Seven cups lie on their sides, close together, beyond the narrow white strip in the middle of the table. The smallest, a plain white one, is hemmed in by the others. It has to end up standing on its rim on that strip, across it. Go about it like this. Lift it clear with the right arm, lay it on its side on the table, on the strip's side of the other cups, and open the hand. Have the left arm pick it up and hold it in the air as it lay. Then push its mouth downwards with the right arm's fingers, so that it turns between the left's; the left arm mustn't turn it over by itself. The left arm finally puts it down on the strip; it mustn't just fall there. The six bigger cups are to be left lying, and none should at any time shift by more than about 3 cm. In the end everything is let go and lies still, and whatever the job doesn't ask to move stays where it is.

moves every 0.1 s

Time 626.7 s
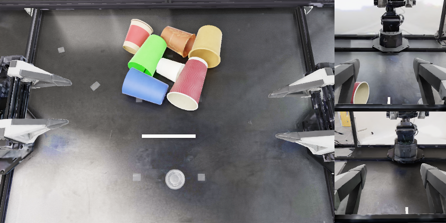C574 R541597278400494495495502600060 L459598285600499499499500400060

R495503506500502496500
R491507512500505491500
R484510520500508486500
R479509524500509483500
R477510526499509481500
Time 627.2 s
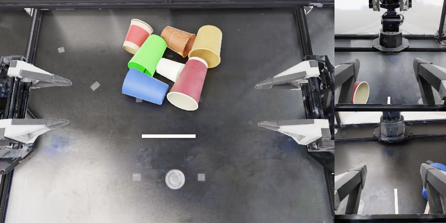C574 R536603285401514504505503600060 L459598285600499499499500400060

R476510527499509481500
R477511528498509480500
R476510528498509480500
R476510528497508480500
R476510528497508481500
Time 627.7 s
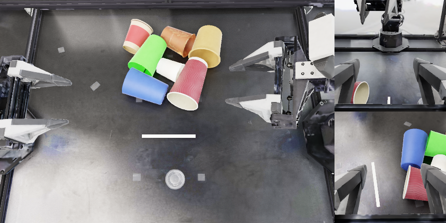C574 R526611298412546516520504598060 L459598285600499499499500400060

R477509528496507481500
R476509528496507481500
R476507528496507481500
R476507528495507481500
R476507528495506482500
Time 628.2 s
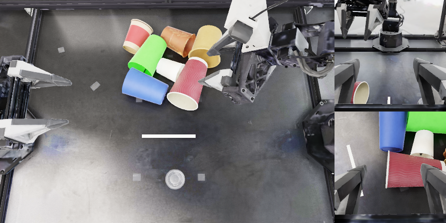C574 R517619310434573519532504595060 L459598285600499499499500400060

R476507529494506482500
R476507529494506482500
R477508528494505482500
R478509527493505482500
R478509526493505482500
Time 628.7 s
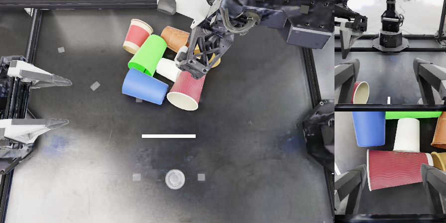C574 R508627321460590515541503591060 L459598285600499499499500400060

R479512525493505482500
R481512522493504483500
R487504514496503489500
R490502512497502492500
R491501510497502493500
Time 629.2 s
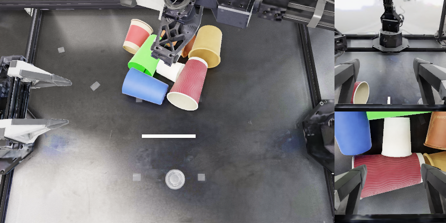C574 R502636330485599507547501588060 L459598285600499499499500400060

R491502509497501494500
R493500509498502495500
R494495507499501497500
R495493505499501498500
R495492505499501499500
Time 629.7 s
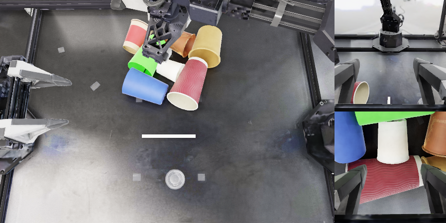C574 R500643333498600501549500587060 L459598285600499499499500400060

R495491504500500499500
R495491504500500500500
R495491504500500500500
R496490503500501500500
R497486503
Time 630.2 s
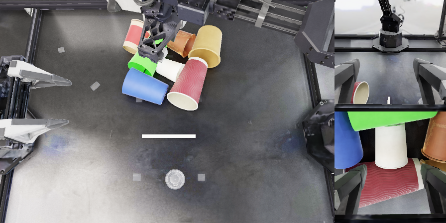C574 R499646334503600499549499587060 L459598285600499499499500400060

R498484502
R498484501501500503500
R497484501501500504500
R498484501501500503500
R498484501502499503500
R498484501502499503500
R497484501502499504500
R497483501502499504500
R498484500501499503500
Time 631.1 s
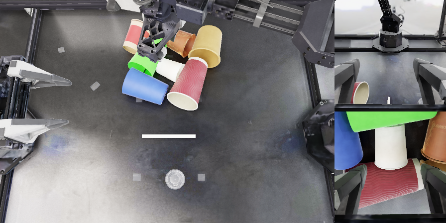C574 R499646334504600499550499587060 L459598285600499499499500400060

R498484500501500503500
R498483500502500504500
R498484501502499504500
R498484500501499503500
R499483500501499503500
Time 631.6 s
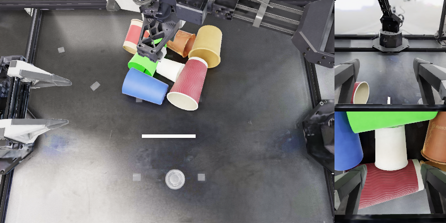C574 R499646335504600499550499587060 L459598285600499499499500400060

R499484500501500503500
R498484501502500503500
R498484501502499503500
R499490499501499503500
R500496496501499504500
R503510494501499503500
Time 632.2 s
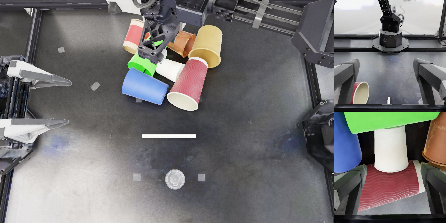C574 R499650334504600498550499587060 L459598285600499499499500400060

R504518492502498503500
R502508493502498504500
R499507494502498504500
R497510495502498504500
R496513496502498504500
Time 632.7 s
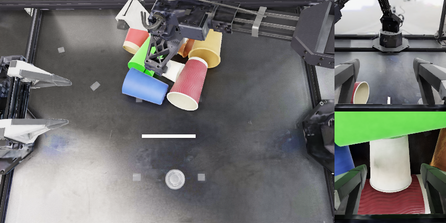C574 R501661333503600499550499587060 L459598285600499499499500400060

R497515496501498503500
R497511496501498503500
R497508496
R497500497
R497494497
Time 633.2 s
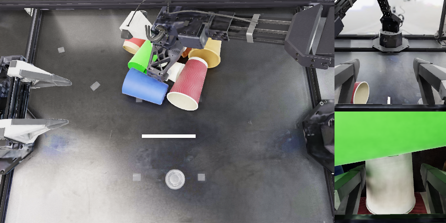C574 R501671333502600499550500587060 L459598285600499499499500400060

R496489497501499502478
R496488497501499502478
R496488497501498502488
R496487497501498502489
R496488497501498502489
R496488497501499502489
R496482497
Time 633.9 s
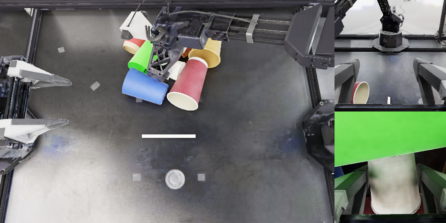C574 R501671333502600499550500587049 L459598285600499499499500400060

R496477497
R494469497
R492459499501498503490
R491452499502498504490
R491448498502498505490
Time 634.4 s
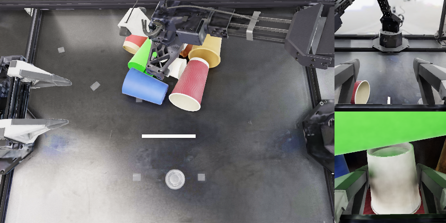C574 R502667333506600498550499587049 L459598285600499499499500400060

R491438499502499506490
R492429499502498506490
R494427499503498505490
R495429498503499505490
R496441497502498506490
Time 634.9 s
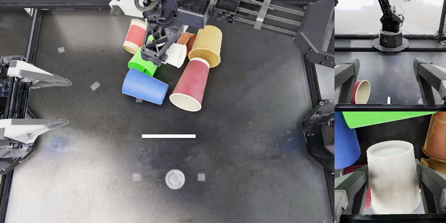C574 R501648333506600498550499587049 L459598285600499499499500400060

R496451497502498506490
R496462497502498506490
R496468497502498505490
R496476497503499505490
R497482498503499505490
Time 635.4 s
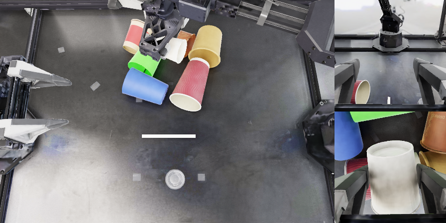C574 R500643334505600498550499587049 L459598285600499499499500400060

R497486497502498505490
R498486496502498505490
R498486496502498504490
R498485496502498505490
R498487496502499504490
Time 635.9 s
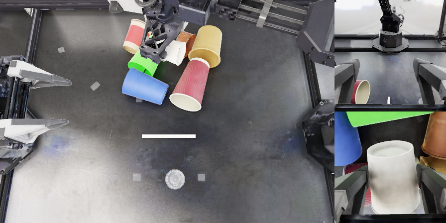C574 R500647334505600498550499587049 L459598285600499499499500400060

R498486496502499504490
R498483496502498504490
R498481496502498504490
R498480496502498504490
R498480496502498504490
R498480496502498504490
R498479496502498504490
R498479496502498504490
R498479496502499504490
R498479496502498504490
R498479496502498504490
R498478496502498504490
R498478496502498504490
R498479496502498504490
R500500500500500500490
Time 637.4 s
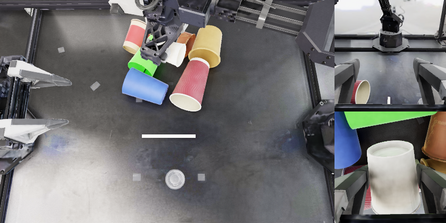C574 R500648334504600498550499587049 L459598285600499499499500400060

hold
R500497499
R499490499
R499488499
R500488499
R499478500
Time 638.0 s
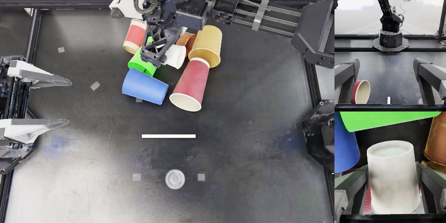C574 R501651334506600497550499587049 L459598285600499499499500400060

R500470499
R498464487501497503490
R497461474502495504490
R495460469502494505490
R495465460502492505490
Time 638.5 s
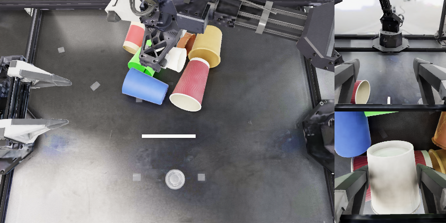C574 R500645327508600497546499589049 L459598285600499499499500400060

R498474457502491504490
R499477455502491505490
R499478466501493505490
R499478466501493505490
R500480463501493505490
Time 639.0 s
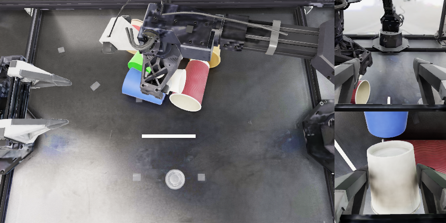C574 R500644312508600498537499593049 L459598285600499499499500400060

R499479456501491505490
R498479464501492505490
R498480464501492505490
R499480463501493505490
R500481457501491505490
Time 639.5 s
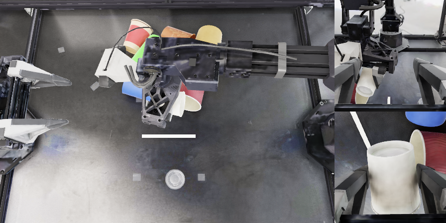C574 R499644297507600499527499596049 L459598285600499499499500400060

R500481465501492505490
R499489468500493505490
R499497469500494505490
R500502468500494505490
R500511471500494505490
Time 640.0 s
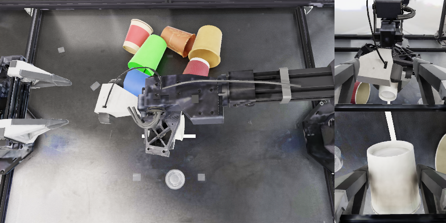C574 R499648285506600500519499598049 L459598285600499499499500400060

R500519479500496504490
R499519487500498504490
R499521492500499503490
R500520493
R500516493
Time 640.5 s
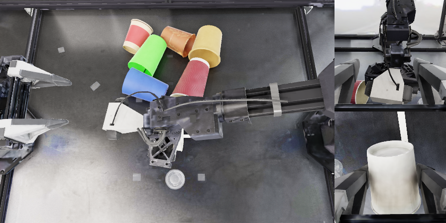C574 R499662280503600500517500599049 L459598285600499499499500400060

R500512493
R499503494
R499501494
R499500494500499503490
R499501494
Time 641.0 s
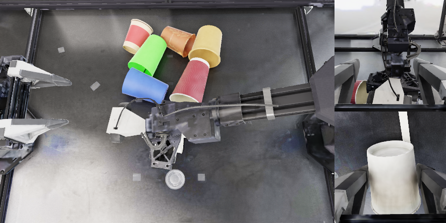C574 R499667280503600500517500599049 L459598285600499499499499400060

R499499495
R499498495
R498498495
R499499495
R498497495
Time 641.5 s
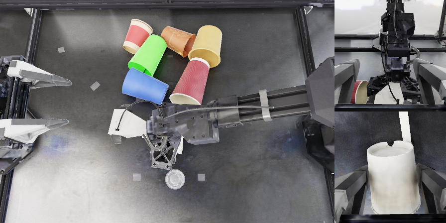C574 R499671280503600500517500599049 L459598285600499499499499400060

R499495495
R499494495
R499494495
R499494495
R499495495
R499494495
R498494495
R499494495
R499494495
R499494495
R499494495
R499494495
R499494495
R499494495500499502514
R499495495500499502511
R499494495500499502508
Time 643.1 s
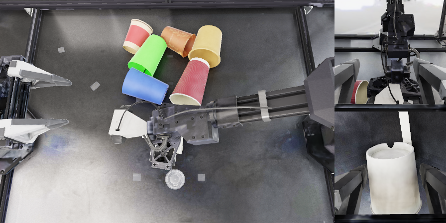C574 R499672280503600500517500599058 L459598285600499499499499400060

R498491495
R499490495
R498490495
R499482495
R498473495
R499459495500498504500
R497444495500498507500
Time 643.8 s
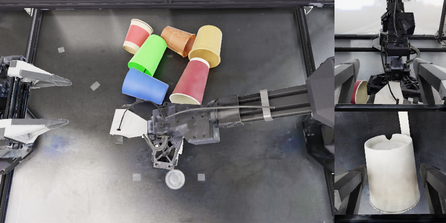C574 R501669280505600500517499598059 L459598285600499499499499400060

R496440495500498509500
R501443496500497516500 L504506499500500504500
R507446498500496523500 L508513498500501509500
R512452500500495527500 L514521496500502515500
R515459500500495527500 L518524495500502518500
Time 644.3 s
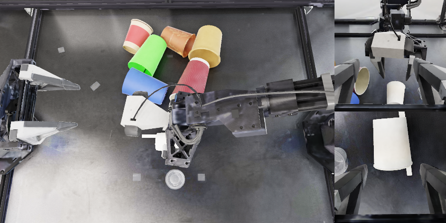C574 R504652280482598500515503599059 L462605285599512499499499400060

R516464502501496527500 L520526494500502520500
R516465502501496527500 L521526493500502520500
R516466503502496526500 L521527492500502521500
R516466504502496526500 L520526492500502521500
R517467505502497526500 L520525493501502520500
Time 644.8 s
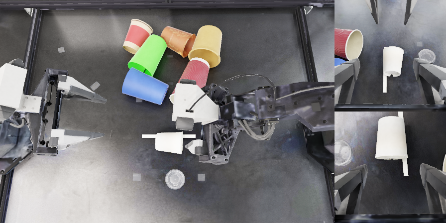C574 R511641281448585500509505599059 L470619283590544497497499400060

R517468505502497527500 L520524493501502520500
R517469504503497527500 L520525492501502520500
R517470504504498526500 L521524492500502520500
R518471504504498525500 L521524492501502520500
R518471503504498525500 L520524492501502519500
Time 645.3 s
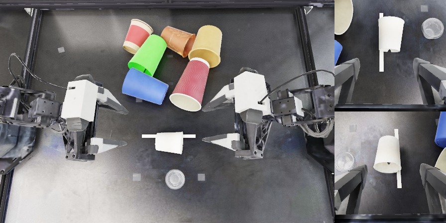C574 R518632283423564501505503600059 L478632281572569497497499400060

R515474504503499522500 L521525492501502518500
R513478503503499519500 L522527493501502518500
R508485502502500513500 L516516494500502512500
R504490500502500507500 L515513494500502507500
R501493499501500504500 L514511495500501504500
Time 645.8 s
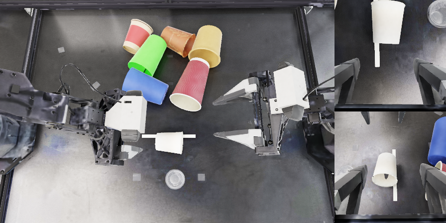C574 R523625284411545502503501600059 L485646279551586497495499400060

R501495499 L514512496500501503500
R501496499 L512508496500501502500
R501496499 L511504496
R500494499 L510501496500501500500
R500495499 L509499496
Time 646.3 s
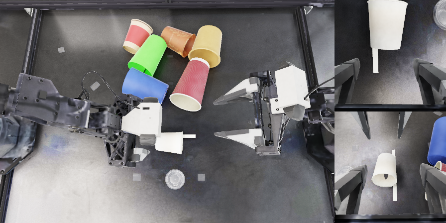C574 R523625284410544502503501600059 L489653279546589497496499400060

R500495499 L509498496
R500495499 L508498496
R500495499 L508498496500501498500
R500495499 L508497496
R500495499 L506495496
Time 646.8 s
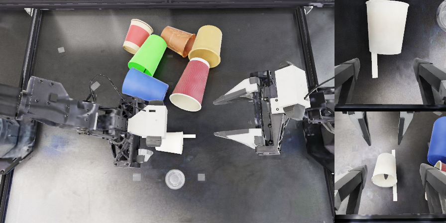C574 R523625284410544502504502600059 L490657279545589497496499400060

R500495499 L505492496
R500495498 L505490496
R500495498 L505489496
R500495498 L504490496
R500495498 L504490496
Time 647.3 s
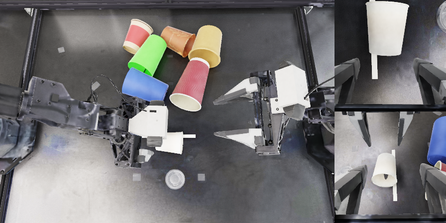C574 R523625284410544503504502600059 L490657279545589497496499400060

R500495498 L504490496
R500496498 L504490496
R500496498 L504490496
R500497498 L504490496
R500497498 L504490496
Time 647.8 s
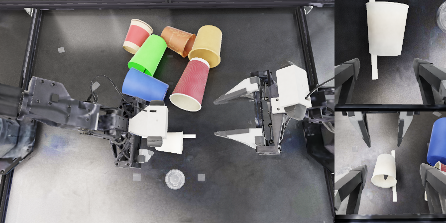C574 R523625284410544503504501600059 L490657279545589497496499400060

R500497498 L504490496
R500497498 L504490496
R500497498 L502492497
R499496498 L502493498
R500497498 L501494499
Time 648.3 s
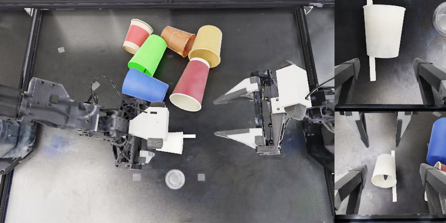C574 R523625284410544503504501600059 L491656278546589496495499400060

R500497498 L501494500
R499496498 L501494500
R500497498 L501494500
R500497498 L501495500
R500497498 L501495500
R500497498 L501494500
R499496498 L501494500
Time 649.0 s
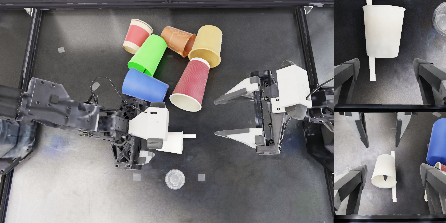C574 R523624284410543503504501600059 L491656278546589496495499400060

R500498498 L501494500
R500499498 L501495500
R500499498 L501495500
R500499498 L501495500
L501495500
L501494500
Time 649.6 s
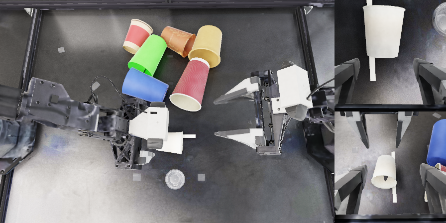C574 R523624284410543503503501600059 L491656278546589496495499400060

L501495500
L501495500
L501494500
L500496500
L501495500
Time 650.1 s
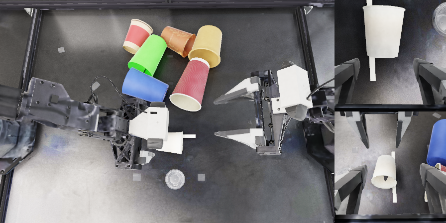C574 R523624284410543503503501600059 L491656278546589496495499400060

L500496500
L501495500
L504499501500501499500
L507505502
L513515504500502500500
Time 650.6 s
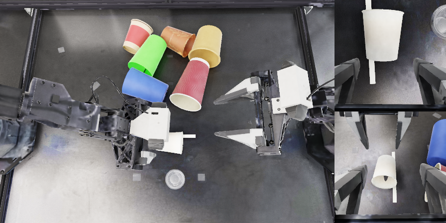C574 R523624284410543503503501600059 L492655278547588496493499400060

L517524504500503501500
L516525505
L514525505
L511521504
L510518503
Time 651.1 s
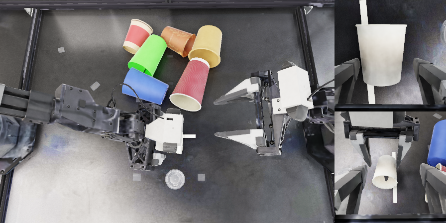C574 R523624284410543502503501600059 L498665278546589494490499400060

L506511504
L503506505
L501502504500499499494
L501501504500499499494
L500502504500499500488
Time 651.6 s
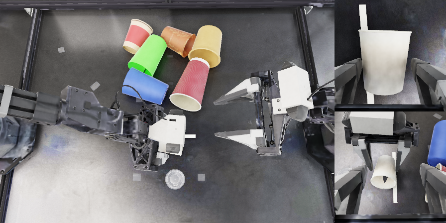C574 R523624284410543502503501600059 L500667278547588494490499400053

L499502504500499501488
L498502504500499501488
L498503504500499501488
L498503504500499501494
L498503504500499501494
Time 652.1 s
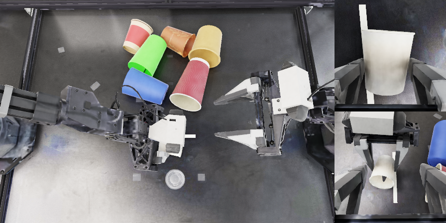C574 R523624284410543502503501600059 L500667278547588494490499400048

L498498504500499501494
L499493504500499501504
L499482505
L499470506
L500456510500496498500
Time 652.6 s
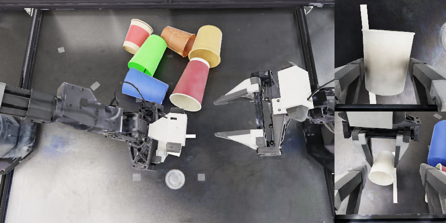C574 R523624284410543502503501600059 L499661278545589495490499401048

L500448515500493498500
L500450517500492499500
L500455517500493499500
L500467513500495499500
L500476510500496499500
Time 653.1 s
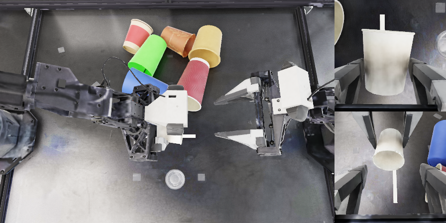C574 R523624284410543502503501600059 L499645282546589498497499400048

L500486507
L500491506
L500497505
L501500505
L501502505
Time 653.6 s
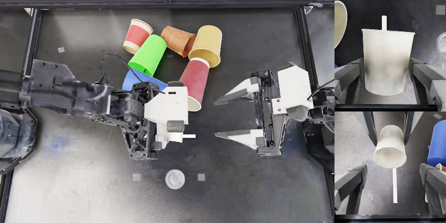C574 R523624284410543502503501600059 L500643283546589498499499400048

L500505504
L498509505
L497510505
L497508505
L497508505
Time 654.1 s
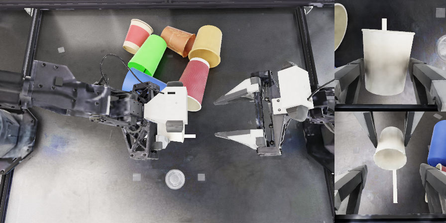C574 R523624284410543502503501600059 L500643283548588498499499400048

L498507504
L497507505
L497506505
L497506505
L497506505
L497506505
L497506505
L497506505
L497506505
L498505503
L499503502
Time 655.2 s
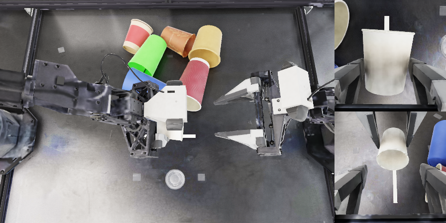C574 R523624284410543502503501600059 L499645284547588499500499400048

hold
hold
hold
R495502500500500500460
R489503500500500500460
R479506499500500500460
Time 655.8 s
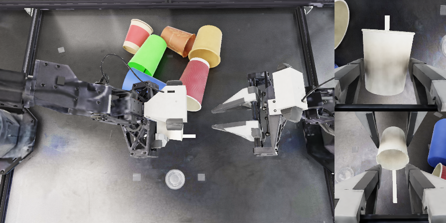C574 R521626284410544502503501600019 L499645284547588499500499400048

R471507498500500501474
R467507498500499501488
R466507497
R466507497
R466507498
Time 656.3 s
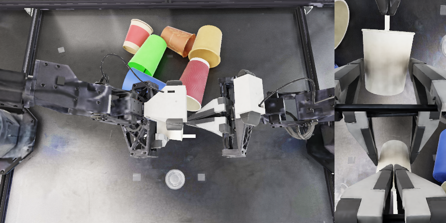C574 R507631284410544502503500600000 L499645284547588499500499400048

R470508498
R474508498
R485510497
R493512497
R501511498
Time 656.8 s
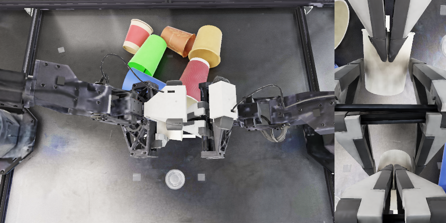C574 R500637284410544502503500600000 L499645284547588499500499400048

R507512498
R512513498
R515516498
R515521499
R514524499 L501498500
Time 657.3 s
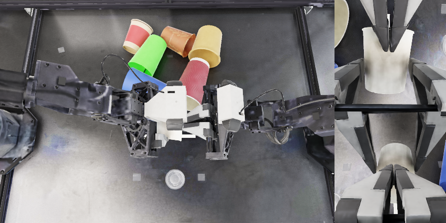C574 R502639284408539502502500600000 L499646284546589499500499400048

R512528499500500497500
R510529499499500496500 L502497500
R509524499500500496500 L503495499
R506520500500500497500 L504494499
R503516499 L504495499
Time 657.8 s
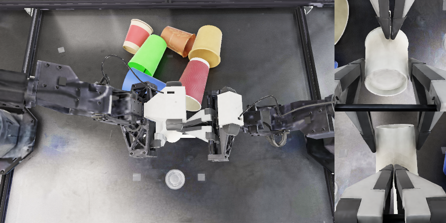C574 R504647283409541502503500600000 L498647284545589499500499400047

R502514499 L504495499
R502511499 L504495498
R502510499 L503495499
R501510499 L503495499
R500511499 L503495499500501498504
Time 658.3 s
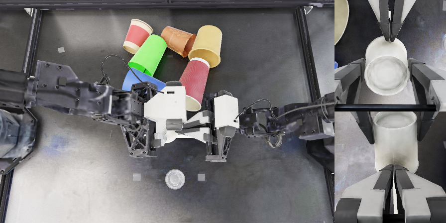C574 R504651284409542502503500600000 L498647284545589499500499400047

R500507499 L503495499
R500504499 L503495499
L504494499
L504494499
L503495499
L503495499
L504494499
L503495499
L503495499
L503495500
L503495500
L503495500
L503495500
L504494499
L503495500
R506498500 L503495500
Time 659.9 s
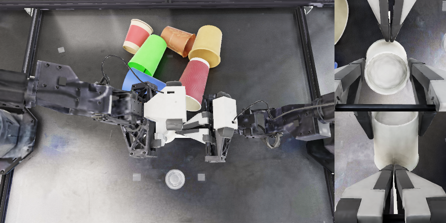C574 R504653283410543502502500600000 L498647284545589499500498400046

R513497500 L503495500
R525491500500500500540 L503499499
R534486500500500500540 L503504499501501500500
R531487500499500500540 L502507500
R531486501499500499529 L502516499500500503500
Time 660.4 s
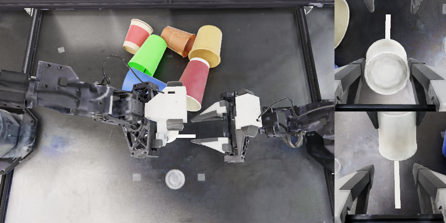C574 R514648283409542501502501600048 L499647284546589499500499400046

R533483501500500498516 L502524498500500505500
R529484502500501499506 L502524498500500505500
R522489502 L503525498500500505500
R516494502 L504526498500501505500
R511498501 L503522497500500504500
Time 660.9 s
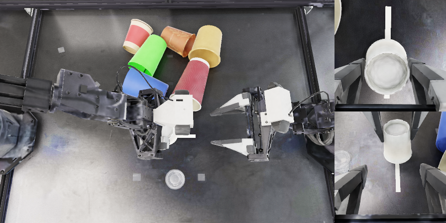C574 R524641283409541501502502600058 L500657284540592499500499400046

R507501501 L502517498500500503500
R504503501 L502516497
R502504501 L502515499
R502505501 L501514498
R502505501 L500510498
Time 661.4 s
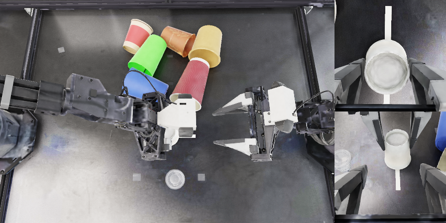C574 R525640283409541501502502600058 L501662284539592499500499400046

R501504501 L498511498
R501504501 L497514498
R501504501 L496514498500501503500
R501504501 L495513498500500504500
R501504501 L493514498500500504500
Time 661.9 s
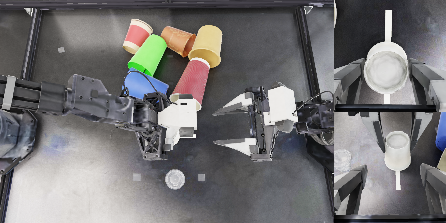C574 R525640282409542501502502600058 L502662284541591499500499400046

R501504501 L493513498500500504500
R501503502 L494513498500500504500
R501504501 L495511498500501504500
R501504501 L497508498500501504500
R501504501 L498507498500501504500
R501504501 L497507497500501503500
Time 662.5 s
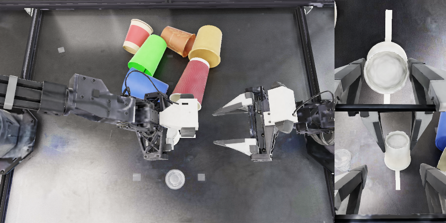C574 R525641283409542501502502600058 L502662284539592499501499400046

R501504501 L497507497
R501503501 L497507497
R502504501 L497507498
R502504502 L497507498
R501504501 L497507498
R501503501 L497507498
R501504501 L497507498
R501503501 L496508498
R501504502 L497507498
R501503501 L497507498
R501503501 L497507498
R501503501 L497507498
R501503501 L497507498
R501503501 L497507498
R501503501 L497507498500500502514
R501503501 L497507498500500502514
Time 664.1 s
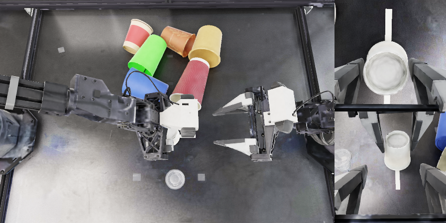C574 R525641283409542502502501600058 L502663284538592499500499400054

R501503501 L497505498500500502509
R501503501 L498502498
R501503501 L499502498
R501503501 L499502498
R501503501 L496496498
R501503501 L494489498
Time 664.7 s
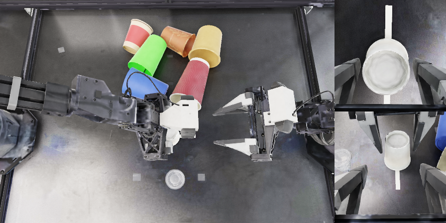C574 R525641283409542502502501600058 L502664284537593499500499400059

R501503501 L488475498
R501503501 L482461498
R501503501 L472457498
R501503501 L465461498
R501503501 L469472498
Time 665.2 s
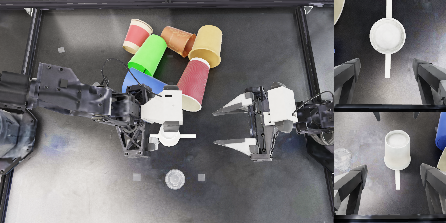C574 R525641283409542502502501600058 L492650285537593500501499400059

R501502501 L477481498
R501503501 L486492498
R501503501 L493496498
R501503501 L496499498
R501502501 L497499497
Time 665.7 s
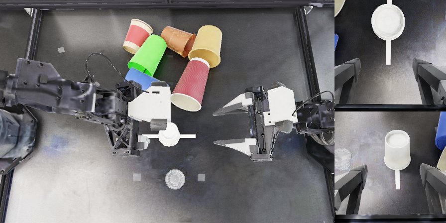C574 R525641283409542502502501600058 L488647285537593500501499400059

R501502501 L497499497
R501503501 L497499497
R501503501 L497499498
R501503501 L497499498
R501503501 L498499498
R501503501 L498499498
R501502501 L498499498
R501503501 L498499498
R501502501 L498499498
R501502501 L498499498
R501502501 L498500498
R501502501 L498500499
R501502501 L498500499
R501502501 L498500499
R501502501 L498499499
R501502501 L498499499
R500502501
R501502501
R501502501
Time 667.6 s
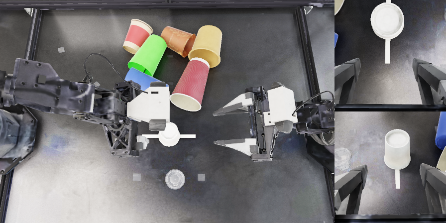C574 R525641283409542502502501600058 L488646284537593499500499400059

done
